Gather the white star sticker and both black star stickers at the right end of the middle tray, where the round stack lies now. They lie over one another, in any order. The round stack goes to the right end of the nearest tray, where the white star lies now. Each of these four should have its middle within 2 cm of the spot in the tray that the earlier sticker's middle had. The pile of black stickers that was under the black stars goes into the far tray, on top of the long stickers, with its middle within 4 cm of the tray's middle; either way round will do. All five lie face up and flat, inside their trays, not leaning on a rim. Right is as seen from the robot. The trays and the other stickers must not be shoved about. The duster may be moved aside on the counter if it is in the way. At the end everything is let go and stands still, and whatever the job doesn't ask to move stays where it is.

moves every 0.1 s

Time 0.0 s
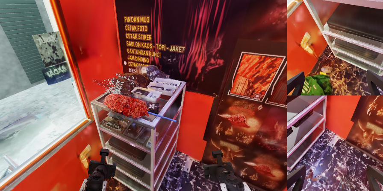C533 R591686362508561579599486500089e580655211 L441686366490560579598519498089e447655214 E500533

L502494496498506503500 B500500498
R498499501 L504487493496513506500
R498498501 L504472487495518509500
R498499501 L502464481494519511500
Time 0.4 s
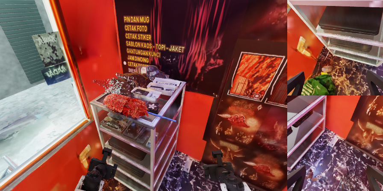C533 R591686362508561579599486500089e580655211 L444680362499564576595525479089e435652213 E500533

L508453479493523512500
L516445477491527513500e413465509
L521437476489532515500e404453522
L524428475488537518500e441471527
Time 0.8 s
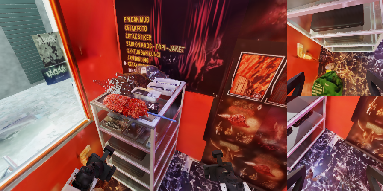C533 R591686362508561579599486500089e580655211 L449668356511571569583532454089e415645215 E500533

L528417477486542521500e441465544
L532410477485545523500e429450562
L537407479483548524500e421433580
L535405480483550526500e422420595
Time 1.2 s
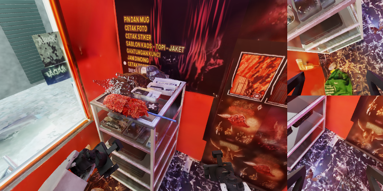C533 R591686362508561579599486500089e580655211 L459651351523580555556535425089e402637227 E500533

L532402485483551528500e434412607
L536399485481554530500e447406618
L544396485479558532500e462399631
L548390487477562535500e477391644
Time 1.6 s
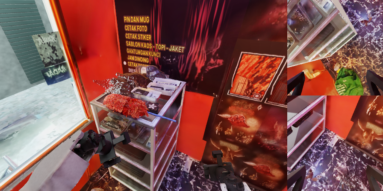C533 R591686362508561579599486500089e580655211 L468637351528585544531535412089e395627243 E500533

L555384493476566538500e484367658
L561378497475570542500e491338670
L563380503475572545500e502321675
L567381508474575547500e515304680
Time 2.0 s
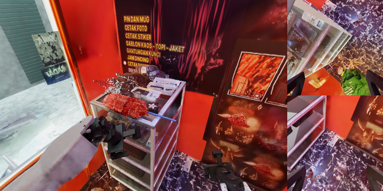C533 R590686362508561579599486500089e580655211 L479629352533587536511534407089e394620257 E500533

R500502500e500498500 L564385510473577549500e522291676
R501503500e499492500 L560385511473579551500e531280671
R500498500e499490500 L548386512475574550500e530285659
R500494500 L536391513478569549500e530297647
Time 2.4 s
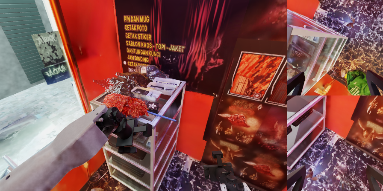C533 R590689363509562578599486500089e578657212 L489625354535590527493531405089e394614272 E500533

R500496500 L527403512479564548500e529310635
L520412509480559547500e529322622
L512417511482554545500e527333611
L505422511484549543500e526343599
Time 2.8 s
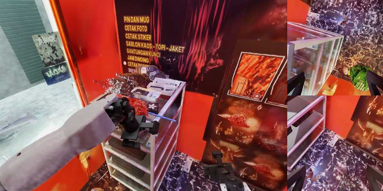C533 R591687362508561578599486500089e580655211 L495619352531594517474525407089e397601280 E500533

L500425512486544540500e524353589
L495430512488538538500e522364578
L490436512490533535500e519376567
L487441512491528531500e517388557
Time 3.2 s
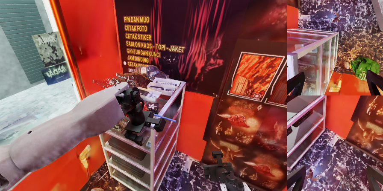C533 R591687362508561579599486500089e580655211 L499614352522597508456517412089e399589290 E500533

L486446512493524528500e514400548
L485452512494520524500e512413539
L485458511496516520500e510426531
L487464510497512516500e508440523
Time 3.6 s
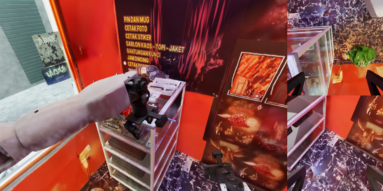C533 R591687362508561579599486500089e580655211 L497608353508600501443506418089e402576298 E500533

L490470508499508512500e506455516
L494478507500505507500e504470510
L499485505
L501495501
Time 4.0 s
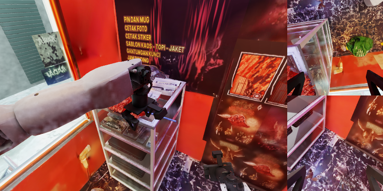C533 R591687362508561579599486500089e580655211 L495600355500600502438501421089e403566301 E500533

L501502499
hold
hold
hold
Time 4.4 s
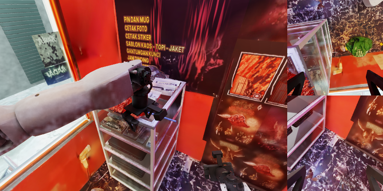C533 R591687362508561579599486500089e580655211 L495601355500600501438501421089e403566301 E500533

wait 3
B505499500
B509497500
B514496500
B517494500
B519493500
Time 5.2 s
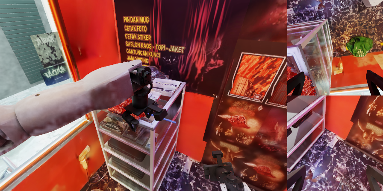C533 R590688362509561579599486499089e578656211 L495602355500600501437501422089e402567303 E500533

B519493500
B519493500
B519493500
B519493500
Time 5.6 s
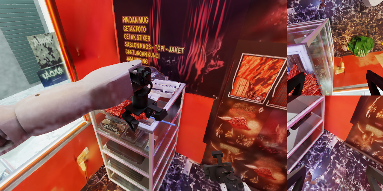C533 R591687363509561579599486499089e579656212 L496602357500600501437501422089e403567304 E500533

B519493500
B519493500
B518493500
B518493500
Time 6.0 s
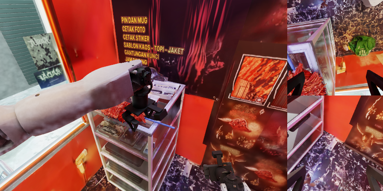C533 R593693359509561579599486500089e581662208 L497608352500600501438501422089e405573299 E500533

B518493500
B519493500
B519493500
B519493500
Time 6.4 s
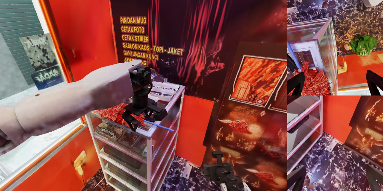C533 R589693361509561579599486499089e577661209 L493607354500600501437501422089e401572302 E500533

B519493500
B519493500
B519493500
B519493500
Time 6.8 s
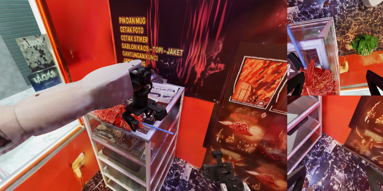C532 R591684363509561579599486500089e579653212 L495599356500600501438501422089e403564303 E500533

B519493500
B519493500
B518493500
B518493500
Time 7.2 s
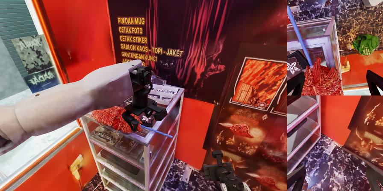C533 R593687364509561579599486500089e581656213 L497602357500600501438501422089e405567304 E500533

B518493500
B519493500
B519493500
B519493500
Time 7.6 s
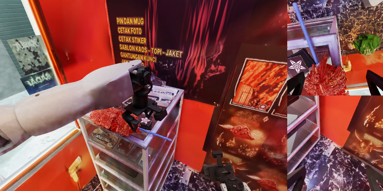C532 R594692364509561579599486500089e582660213 L498606358500600501437501422089e406571305 E500533

B519493500
B519493500
B519493500
B519493500
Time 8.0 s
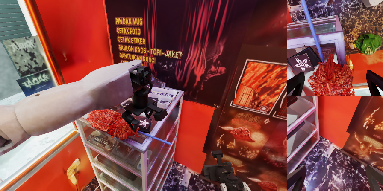C532 R588685362509561579599486499089e575653211 L492599356500600501437501422089e399564304 E500533

B518493500
B518493500
B518493500
B519493500
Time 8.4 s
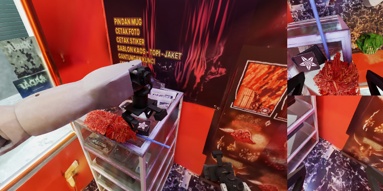C533 R592694363509561579599486500089e580662212 L496608356500600501438501422089e404573303 E500533

B519493500
B519492500
B519492500
B519493500
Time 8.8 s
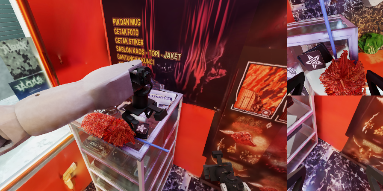C533 R595689363509561579599486500089e584657211 L500603356500600501438501422089e408568302 E500533

B519493500
B519493500
B519493500
B519493500
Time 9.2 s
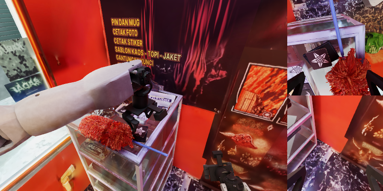C533 R591689361509561579599486499089e579657209 L496603354500600501437501422089e403568302 E500533

B519493500
B518493500
B518493500
B518493500
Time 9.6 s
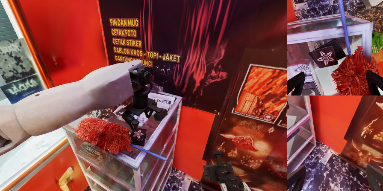C533 R592687361508561579599486501089e581655210 L496601353500600501438501421089e404566300 E500533

B519493500
B519493500
B519493500
B519493500
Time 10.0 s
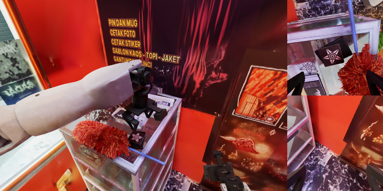C533 R591687363509561579599486500089e579655211 L496601356500600501438501422089e403566303 E500533

B519493500
B519493500
B519493500
B519493500
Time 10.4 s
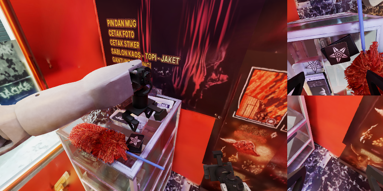C533 R591689361509561579599486500089e579657210 L496603354500600501437501422089e403568302 E500533

B518493500
B518493500
B518493500
B519493500
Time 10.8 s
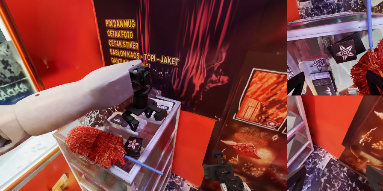C532 R591686367510561578599486498089e577654216 L495600361500600501436501423089e402565309 E500533

B519493500
B519493500
B519493500
B519493500
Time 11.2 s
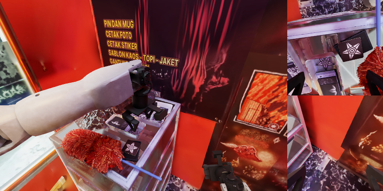C533 R590691365509561579599486499089e577659214 L494605359500600501437501422089e401570306 E500533

B519493500
B519493500
B519493500
B518493500
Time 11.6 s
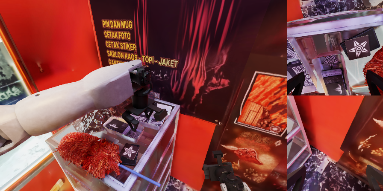C532 R590688363508561579599486500089e579656212 L495602356500600501438501422089e403567302 E500533

B518492500
B518492500
B514494500
B510496500
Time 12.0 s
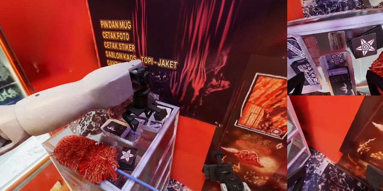C533 R596684364508561579599486500089e585653212 L500599356500600501438501421089e408564302 E500533

B505498500
hold
hold
hold
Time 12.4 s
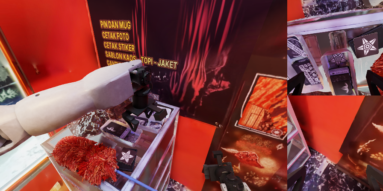C533 R596684363508561579599486500089e585653212 L500599356500600501438501421089e408564302 E500533

L494507502500499500460
L489514504500498500460
L478528507499497500473e485495490
L468539509499497501493e480494486
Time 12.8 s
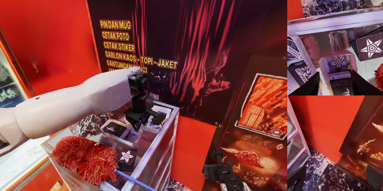C533 R596684363508561579599486500089e585653212 L497608357500600500438500421046e406564301 E500533

L468533508499496501500
L478520510501496500500
L492514506
L501511503e501489503
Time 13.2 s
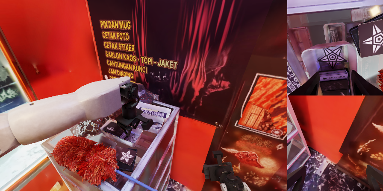C533 R596684363508561579599486500089e585653212 L488617361500600500442500418046e401565297 E500533

L504508501e501484504
L504500502
L504489508
L502494504
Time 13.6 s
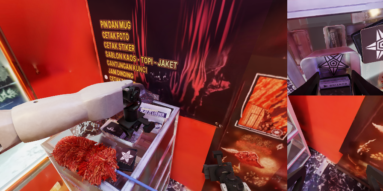C533 R596684363508561579599486500089e585653212 L490619361499600499442499419046e402562298 E500533

L500498501
L500498501
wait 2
L500504500
L499510500
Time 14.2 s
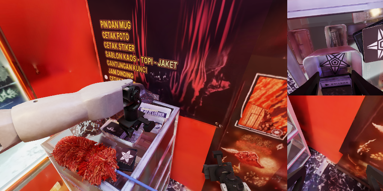C533 R596684363508561579599486500089e585653212 L490619361500600500442500419046e402562298 E500533

L499517500
L499522499
L499521498
L500519498
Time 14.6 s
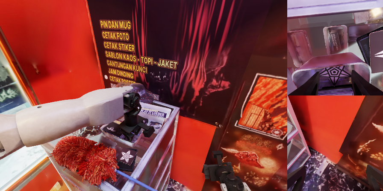C533 R596684363508561579599486500089e585653212 L489627361500600500442500418046e402565298 E500533

L501513499
L501510500
L501506500
L500505500
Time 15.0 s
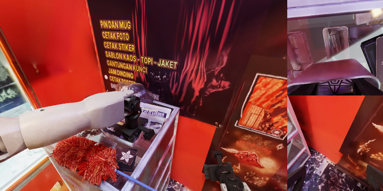C533 R596684363508561579599486500089e585653212 L490630361500600500442500418046e403567298 E500533

L500503500
hold
L500501499499501501495
L500501499499501501495
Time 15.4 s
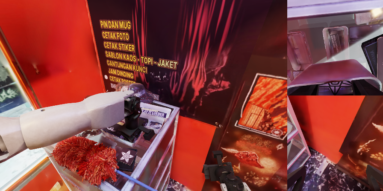C533 R596684363508561579599486500089e585653212 L490630361500600500442500419043e403567298 E500533

L500501499500501500494
L500501499500500500494
L499501499500500500494
L499500499500500500494
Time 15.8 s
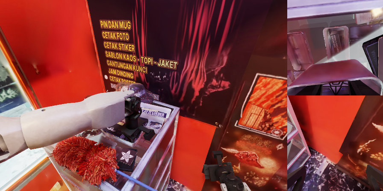C533 R596684363508561579599486500089e585653212 L490630362499600500442500419034e403567298 E500533

L499500499500500500494
L500500499500500500494
L500500499500500500494
L500500500500500500495
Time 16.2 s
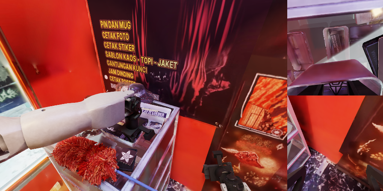C533 R596684363508561579599486500089e585653212 L490630362499600500442500419031e403567298 E500533

L500500500500500500495
L500497500500500500507
L500493500
L500484499
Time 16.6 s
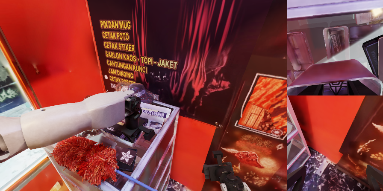C533 R596684363508561579599486500089e585653212 L490630361499600500442499419031e403566298 E500533

L500475500
L501467501
L500460505
L500460505
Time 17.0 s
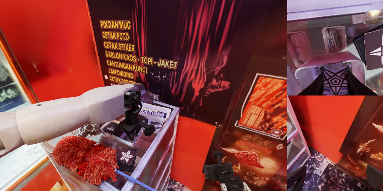C533 R596684363508561579599486500089e585653212 L490622360499600499441498419031e402563298 E500533

L500464504
L499474488501496500500e491479496
L499480473501492500500e485481490
L496487457501490500500
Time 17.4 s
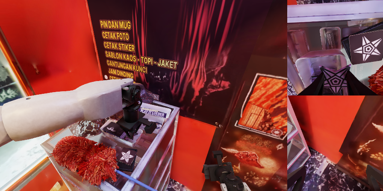C533 R596684363508561579599486500089e585653212 L490614353499600500448499415031e399558296 E500533

L495493452501488499500
L495504459500489499500
L496512472500490499500
L497511488501494500500
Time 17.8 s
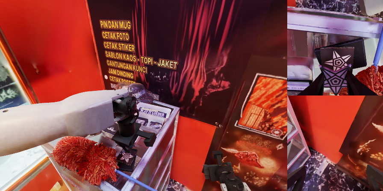C533 R596684363508561579599486500089e585653212 L488617339500600500461500408031e392559290 E500533

L499507496
L500501501
L501498502
L501496502
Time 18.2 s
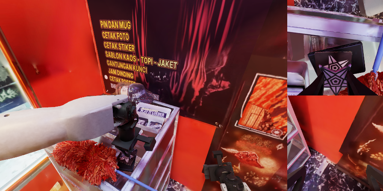C533 R596684363508561579599486500089e585653212 L488620338499600500461500408031e391560289 E500533

L501495502
L500494503
L500494503
L500495502
L500497501
L500497501
L500498501
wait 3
L500504501500501499500
L499508502499502499500
L499513502
L499517501
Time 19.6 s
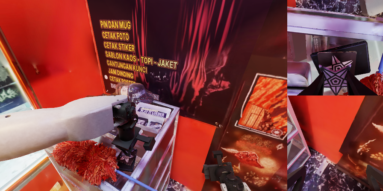C533 R596684363508561579599486500089e585653212 L488622340501600501460501408031e391561289 E500533

L500516499
L500513498
L500508499
L500505500
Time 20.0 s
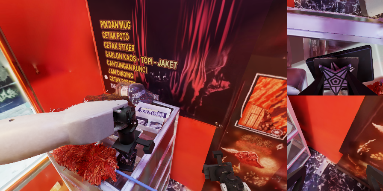C533 R596684363508561579599486500089e585653212 L487626339501600500460500408031e392563289 E500533

L500503500500501500514
L500502499500501501511
L500502499500501501506
Le501504499
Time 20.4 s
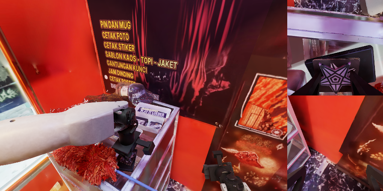C533 R596684363508561579599486500089e585653212 L487627340500600501459501409042e392564289 E500533

Le500505499
L501501498
hold
hold
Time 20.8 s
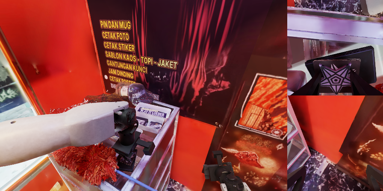C533 R596684363508561579599486500089e585653212 L487627339500600501459501409042e392565289 E500533

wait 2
L500494500
L500488500
L500477501
L500468502
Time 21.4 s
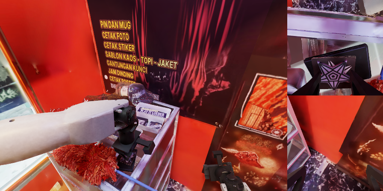C533 R596684363508561579599486500089e585653212 L487624339499600499459499409042e392563289 E500533

L500466503
L500470503
L508480514500499499519
L516486526500498499519
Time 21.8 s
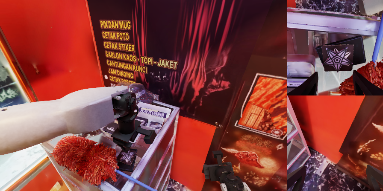C533 R596684363508561579599486501089e585653212 L489613342500600499460499408055e394559292 E500533

L527491544501498500511e533487531
L537492551501499500500e544487538
L540491558
L542492560502498500500
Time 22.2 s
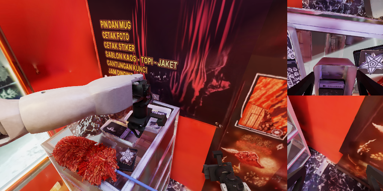C533 R596684363508561579599486500089e585653212 L501612360500600500462500408061e409556304 E500533

L540500558e556497534
L541504557500498500500e559499531
L533510545e549502523
L526513533e539506516
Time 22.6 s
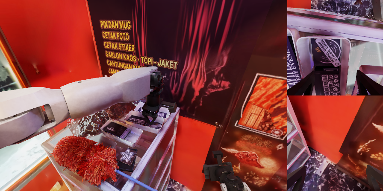C533 R596684363508561579599486500089e585653212 L514614379500600501464500407061e427557313 E500533

L514512514
L505511502
L498509500
L497505500
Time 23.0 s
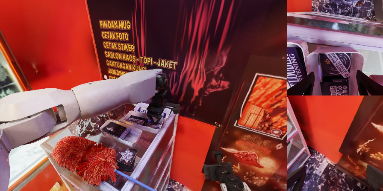C533 R596684363508561579599486500089e585653212 L518617381500600500463500407061e432559315 E500533

L498502501
L498500501
L498500501
L498500501
L498500501
L498500501
L498500501
hold
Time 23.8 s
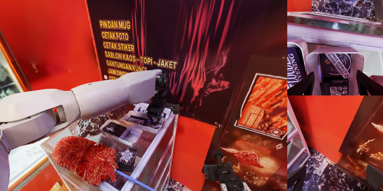C533 R596684363508561579599486500089e585653212 L517618381500600500463500407061e432559315 E500533

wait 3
L499494500500499500500
L499488500
L496489501
L493493502500499500500
L495499502
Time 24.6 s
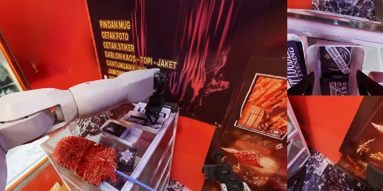C533 R596684363508561579599486500089e585653212 L515617382500600500465500406061e431558314 E500533

L499504500
L502504499
L502503499
L501502499
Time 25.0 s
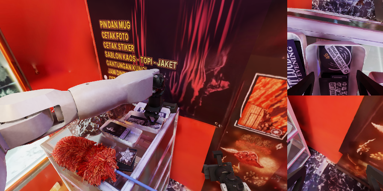C533 R596684363508561579599486500089e585653212 L515618382500600500465500406061e430559314 E500533

hold
hold
L502498500
L502498500
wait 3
L501506500
L502513500
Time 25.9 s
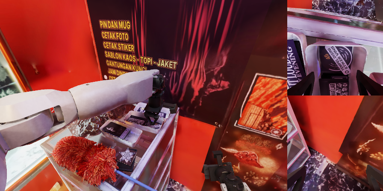C533 R596684363508561579599486500089e585653212 L515619382500600500465500406061e431560314 E500533

L502520499
L502525498
L502520497
L501513498
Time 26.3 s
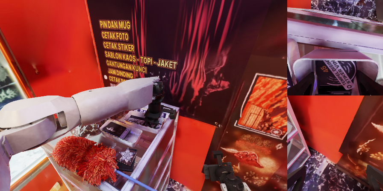C533 R596684363508561579599486500089e585653212 L515627381500600500466500406061e431563314 E500533

L501506499
L501504500
L502502500501501500495
L501500500501501500495e500505499
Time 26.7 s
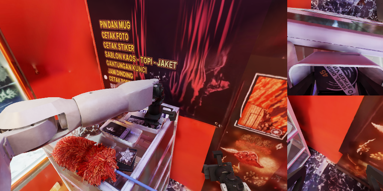C533 R596684363508561579599486500089e585653212 L515629382500600501465501406057e431565314 E500533

L501499500500500500491
L501501498499500499491
L501501498499500500494
L501501498499500500495
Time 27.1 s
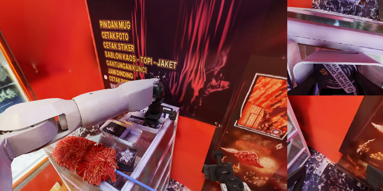C533 R596684363508561579599486500089e585653212 L515628383500600502465502406053e431565313 E500533

L501500498499500500495
L500497498499500500506
L500494498
L500485499
L500476501
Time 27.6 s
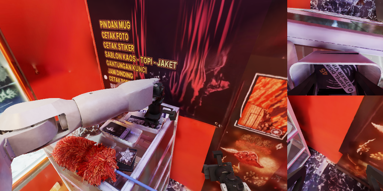C533 R596684363508561579599486500089e585653212 L515627381499600499465499406053e431565314 E500533

L501468502
L501461505
L501463505
L500467503
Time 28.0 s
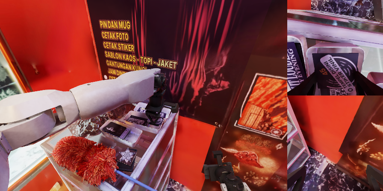C533 R596684363508561579599486500089e585653212 L516616381500600499464499407053e430559314 E500533

L488477494502501500500
L476482487502502500500
L460489478501503500500e456487481
L449493473500503500500e448488474
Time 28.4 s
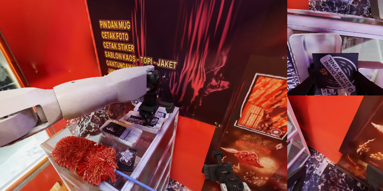C533 R596684363508561579599486500089e585653212 L507612374500600499460499408053e420556310 E500533

L446496472501503500500
L448500472501503500500
L462507479501503500500
L474512487501502500500
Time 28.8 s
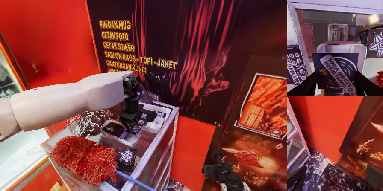C533 R595684363508561579599486501089e585653212 L489613364500600499457499410053e403555300 E500533

L488511496
L497510497
L500505501
L500502502
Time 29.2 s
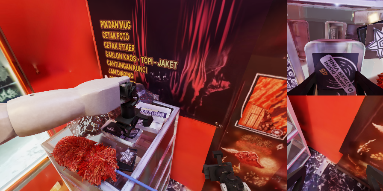C533 R596684363508561579599486500089e585653212 L487617363500600499456499410053e401557298 E500533

L501499503
L500498502
L500498502
L500497502
L500497502
L500497503
L500498502
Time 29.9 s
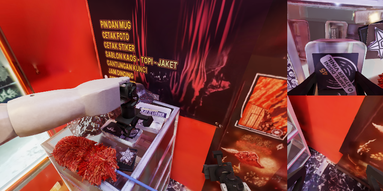C533 R596684363508561579599486500089e585653212 L487617363500600500456500410053e401557298 E500533

L500498501
L501498501
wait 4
L500504499501501500504
L501509498
L500514498
L499518497
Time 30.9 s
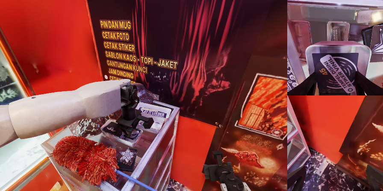C533 R596684363508561579599486500089e585653212 L488620364500600501455501411053e401558298 E500533

L499518498
L500516499e501515499
L500512500e502514499
L500512498
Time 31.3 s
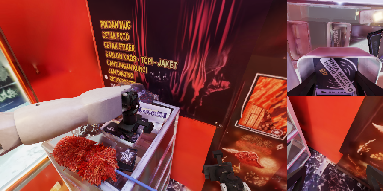C533 R596684363508561579599486500089e585653212 L488627363500600502455501411053e401563298 E500533

L499510497
L500504500
L500502500499501500514
L500500500499501500506
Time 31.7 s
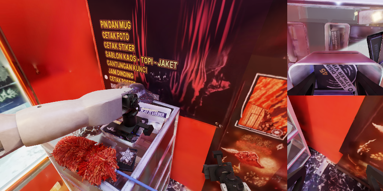C533 R596684363508561579599486500089e585653212 L488628363500600501454501411059e402564298 E500533

hold
hold
hold
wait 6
L500493500
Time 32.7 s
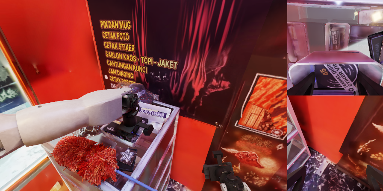C533 R596684363508561579599486500089e585653212 L488628363500600501454500411059e402564298 E500533

L500488500
L500476500
L500466501
L500464502
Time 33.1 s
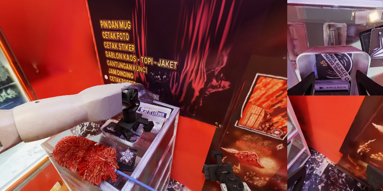C533 R596684363508561579599486500089e585653212 L488621363499600499453499412059e402561298 E500533

L500467503
L498478487501498500500
L497485471501496500500
L495495453500495500500
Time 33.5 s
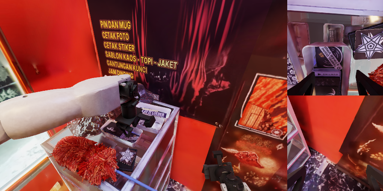C533 R596684363508561579599486500089e585653212 L488612356500600501456501410059e398557296 E500533

L493502446500495500500
L493510456500496500500
L494516469500496500500
L496515487500497500500
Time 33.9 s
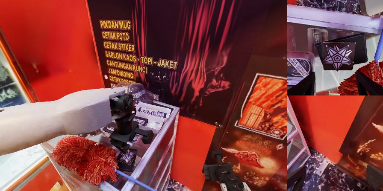C533 R596684363508561579599486500089e585653212 L486616340500600500462500407059e391558289 E500533

L498510495
L499506500
L499504501
hold
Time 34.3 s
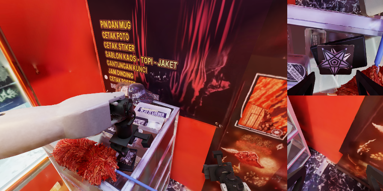C533 R596684363508561579599486500089e585653212 L486619340500600500463500407059e390560288 E500533

hold
hold
hold
L501506499
L503513498499499500500
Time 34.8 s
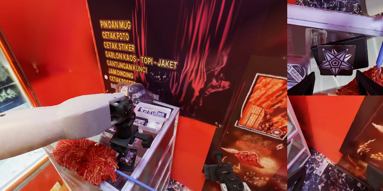C533 R596684363508561579599486500089e585653212 L486620340500600501463501407059e390561288 E500533

L503520496498499500517
L502523497498500500517
L501518498499500500509
L500511499
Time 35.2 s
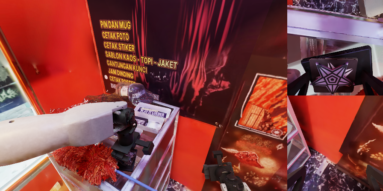C533 R596684363508561579599486500089e585653212 L486628339500600499463499407075e391564288 E500533

L501505500
L500504501
L500503501
L500502501e501505500
L500503501500500501495
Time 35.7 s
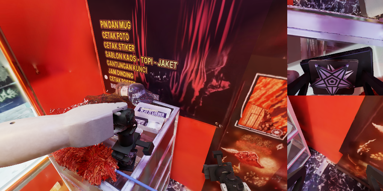C533 R596684363508561579599486500089e585653212 L486628339500600499463500407074e391565288 E500533

L500503500500500501495
L500502499500500500494
L499502499499500500494
L499502499499500500494
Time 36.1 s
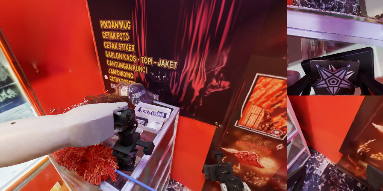C533 R596684363508561579599486500089e585653212 L487628339500600500463500407065e392565289 E500533

L499502499500500500494
L499502498500499500494
L499502498500499500495
L500502498
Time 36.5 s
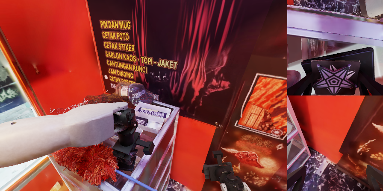C533 R596684363508561579599486500089e585653212 L487629339500600500463500407063e392566289 E500533

L500502499
L500499499499500500507
L500496498
L500487498
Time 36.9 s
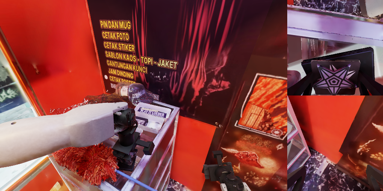C533 R596684363508561579599486500089e585653212 L487628339500600499463499407063e392565289 E500533

L499479499
L500470500
L502464502
L502463504
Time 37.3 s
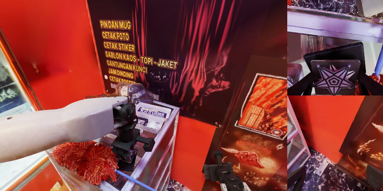C533 R596684363508561579599486500089e585653212 L487621338499600498463497407063e392562290 E500533

L500467503
L508475515
L517480527
L529483545502501500500e533485533
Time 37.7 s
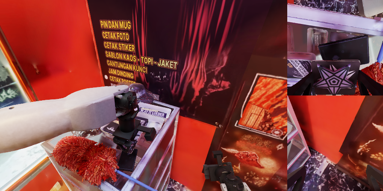C533 R596684363508561579599486500089e585653212 L489615345499600497464497407063e396559294 E500533

L539485552502502499500e544485539
L543486558503501499500
L543488560
L542494557
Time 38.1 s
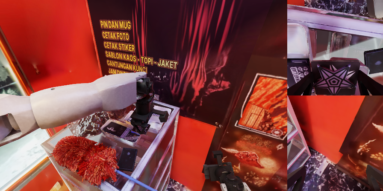C533 R596684363508561579599486500089e585653212 L503613366499600500464500407063e413556306 E500533

L542498556e558498531
L535503543501502499500e548501523
L528507532e538504516
L516508514
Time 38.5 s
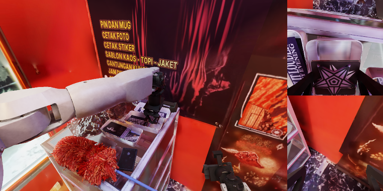C533 R596684363508561579599486500089e585653212 L516616382500600502462502408063e430557314 E500533

L507507502
L500502499
L500498500
L500495501
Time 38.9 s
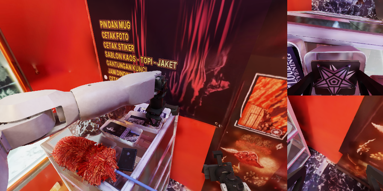C533 R596684363508561579599486500089e585653212 L517619381500600501461500408063e431559314 E500533

L501493501
L501493501
L501493501
L500495500
L500496500
L500496500
L500498501
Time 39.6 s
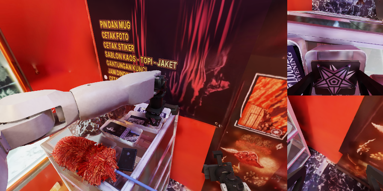C533 R596684363508561579599486500089e585653212 L516619381500600501462501408063e431559314 E500533

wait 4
L501502499
L501504499500499500500
L500508499
L500512499
L500513499
L500511499
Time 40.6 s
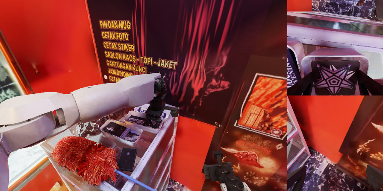C533 R596684363508561579599486500089e585653212 L517622381501600501462501407063e431561314 E500533

L499508500
L499506500
L499504500500500501514
L499502500
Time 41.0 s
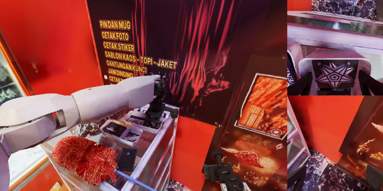C533 R596684363508561579599486500089e585653212 L516624381500600501462501407069e431562314 E500533

L499501500500499500496
L499501500500499500492
L499501500499500500494
hold
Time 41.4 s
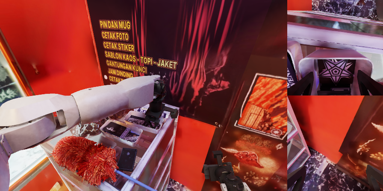C533 R596684363508561579599486500089e585653212 L516624381500600501463501407063e431562314 E500533

hold
hold
L501500499500500500505
L500500500500500500505
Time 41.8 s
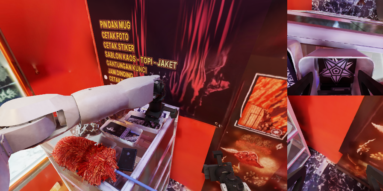C533 R596684363508561579599486500089e585653212 L516624381500600501463501407066e431562314 E500533

hold
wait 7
L500494500
L500490500
L500481500
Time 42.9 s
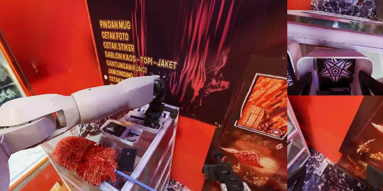C533 R596684363508561579599486500089e585653212 L515624381500600500463500407067e431562314 E500533

L500474501
L500472502
L501473503
L493480491501509500508
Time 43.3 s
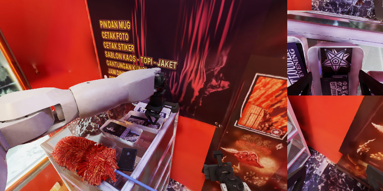C533 R596684363508561579599486500089e585653212 L516615380500600500460500408069e430557314 E500533

L487486480500518500509
L475489468500526500505
L466491463501529500500
L461494458501533500500
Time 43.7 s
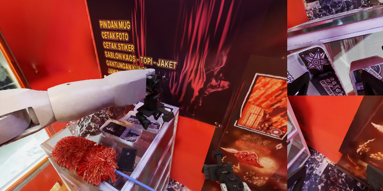C533 R596684363508561579599486500089e585653212 L508612367500600500428500431075e417555308 E500533

L461495457500535500500
L463497456500536500500
L463498456501536500500
L465502459501533500500
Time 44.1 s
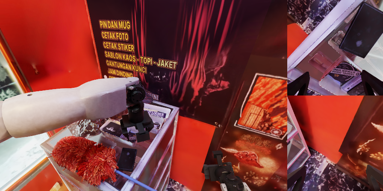C533 R596684363508561579599486500089e585653212 L494612349500600500403500478075e400554298 E500533

L468504462500531500500
L476508472500527500500e475509474
L484511482500522500500e483512481
L492513490500511500500
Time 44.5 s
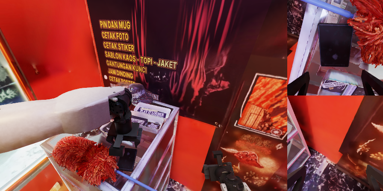C533 R596684363508561579599486501089e585653212 L485615341500600501401499513075e390556289 E500533

L497512495499503500500
L500506498
L500503500
hold
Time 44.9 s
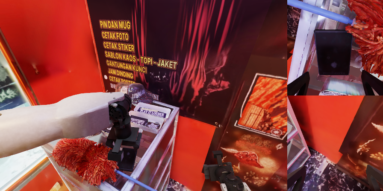C533 R596684363508561579599486500089e585653212 L485618339500600500401500514075e390558288 E500533

hold
L500498501
L500498501
hold
L501504500
L501509498
L501516497
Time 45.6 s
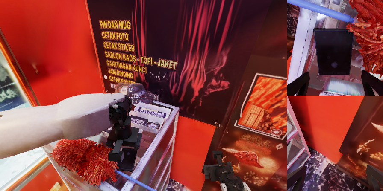C533 R596684363508561579599486500089e585653212 L485620340500600501401500514075e390559288 E500533

L501521497
L501520498
L501517499e501516498
L500513500e501515497
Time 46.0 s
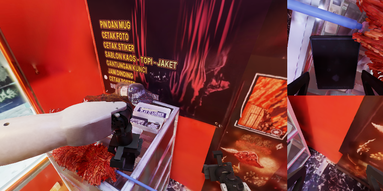C533 R596684363508561579599486500089e585653212 L486627339500600501401500515075e390563288 E500533

L500512498
L499510497
L500504500
L500501501500501500495
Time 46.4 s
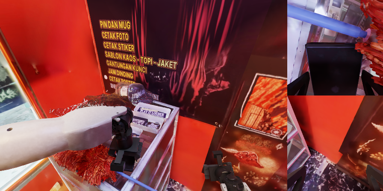C533 R596684363508561579599486500089e585653212 L485631338499600500401500515074e390566287 E500533

L500500501500501500495
L501499501500500500490
L500499501501499500490
L500499501501500500491
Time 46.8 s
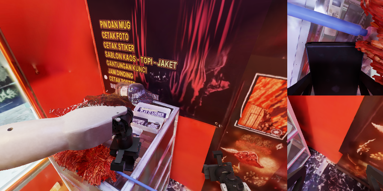C533 R596684363508561579599486500089e585653212 L485631339500600500401500515064e390566287 E500533

L500499500500500500494
L500499500500500500495
L500499500500500500495
L502497499500500500505
L505495498
L509493497
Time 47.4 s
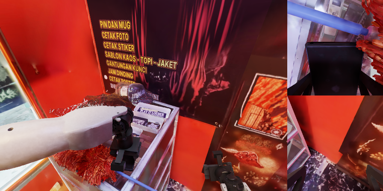C533 R596684363508561579599486500089e585653212 L486631338499600500401499515063e391566287 E500533

L513491495
L512482497
L508474499
L503468501
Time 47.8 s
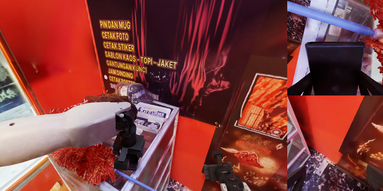C533 R596684363508561579599486500089e585653212 L489625337499600499401500515063e392564289 E500533

L501466502
L501469501
L500473502
L505481515501492500500
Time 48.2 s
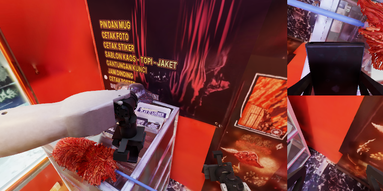C533 R596684363508561579599486500089e585653212 L490614337500600500401500513063e393559291 E500533

L510487528500485500500e515485517
L516491545500479500500e527487526
L523490555501476500500
L526491560501472499500
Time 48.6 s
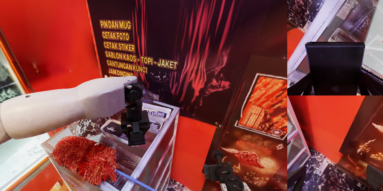C533 R596684363508561579599486500089e585653212 L496611355500600500402500481063e403556300 E500533

L526496558500471499500
L526497558500470500500
L526497558500468500500
L528499557500469500500
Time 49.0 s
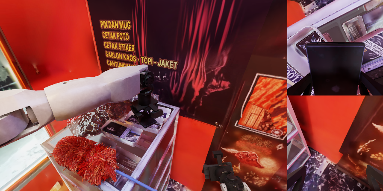C533 R596684363508561579599486500089e585653212 L505611379500600501420500440063e421556310 E500533

L527500558500470500500
L526503556500472500500
L527505555500472499500e564500520
L523509543500475499500e555502515
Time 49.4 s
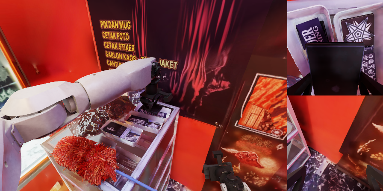C533 R596684363508561579599486500089e585653212 L513611400500600501449501414063e440556317 E500533

L519512532500478500500e547505510
L511512514499489500500
L506511502
L500508499
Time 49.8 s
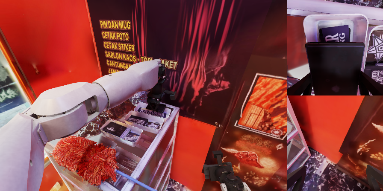C533 R596684363508561579599486500089e585653212 L518616405500600500461500408063e452559319 E500533

L498505500
L498502501
L498500501
hold
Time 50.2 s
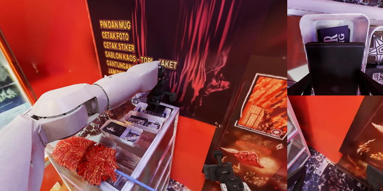C533 R596684363508561579599486500089e585653212 L518617404500600500461500408063e452559319 E500533

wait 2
L495503502
L490507503500498500500
L490511503
L492515502
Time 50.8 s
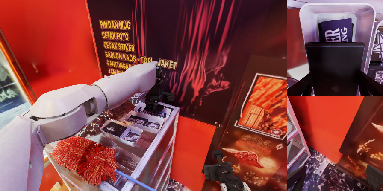C533 R596684363508561579599486500089e585653212 L515619406500600501463501407063e451560319 E500533

L496515500
L499512499
L501507499
L501505499
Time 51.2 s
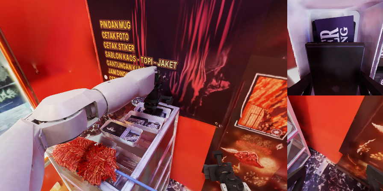C533 R596684363508561579599486500089e585653212 L514624406500600500463500407063e451563318 E500533

L501502499500500500514
hold
L501499500500500500496
L501499500500500500494
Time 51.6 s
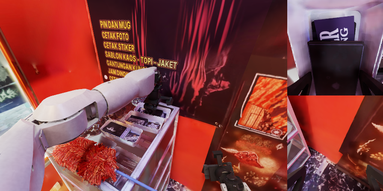C533 R596684363508561579599486500089e585653212 L514625406500600500463500407066e451563318 E500533

L501499500500500500495
hold
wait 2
L500499500500500500504
hold
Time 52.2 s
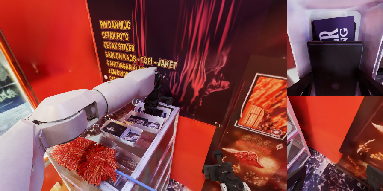C533 R596684363508561579599486500089e585653212 L514625406500600500463500407066e451563318 E500533

hold
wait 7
L500495500
L500491500
L500482500
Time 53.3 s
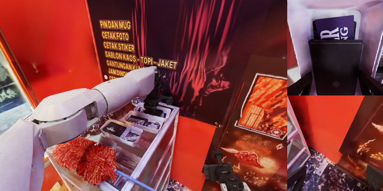C533 R596684363508561579599486500089e585653212 L514623406500600500463500407067e451562319 E500533

L500475500
L500474501
L500476502
L498472493501500500523
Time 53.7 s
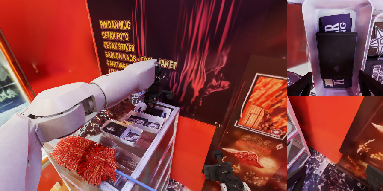C533 R596684363508561579599486500089e585653212 L514615406499600500463500407072e449558319 E500533

L496465484500500500523
L492460474500500500513
L490459471
L490468476
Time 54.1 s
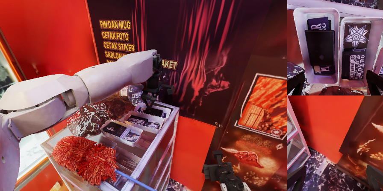C533 R596684363508561579599486500089e585653212 L512601396499600500463500407089e439551317 E500533

L492478484
L495488493e490486497
L499496496e496490499
hold
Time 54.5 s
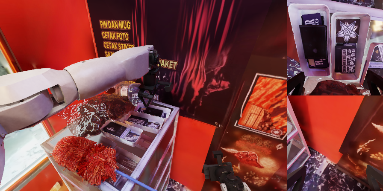C533 R596684363508561579599486500089e585653212 L509597393499600500464500407089e434547316 E500533

L502497500
L502499500
hold
hold
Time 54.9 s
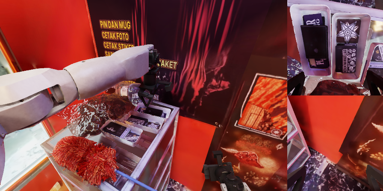C533 R596684363508561579599486500089e585653212 L510596393500600500464500407089e434547316 E500533

hold
hold
hold
hold
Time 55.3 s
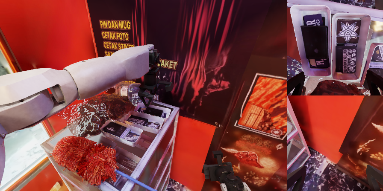C533 R596684363508561579599486500089e585653212 L510596393500600500464500407089e434547316 E500533

hold
hold
hold
hold
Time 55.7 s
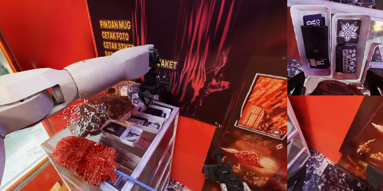C533 R596684363508561579599486500089e585653212 L510596393500600500464500407089e434547316 E500533

hold
hold
hold
hold
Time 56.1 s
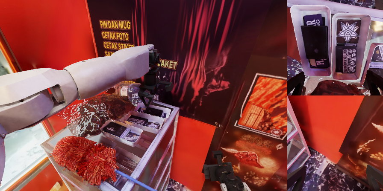C533 R596684363508561579599486500089e585653212 L510596393500600500464500407089e434547316 E500533

done
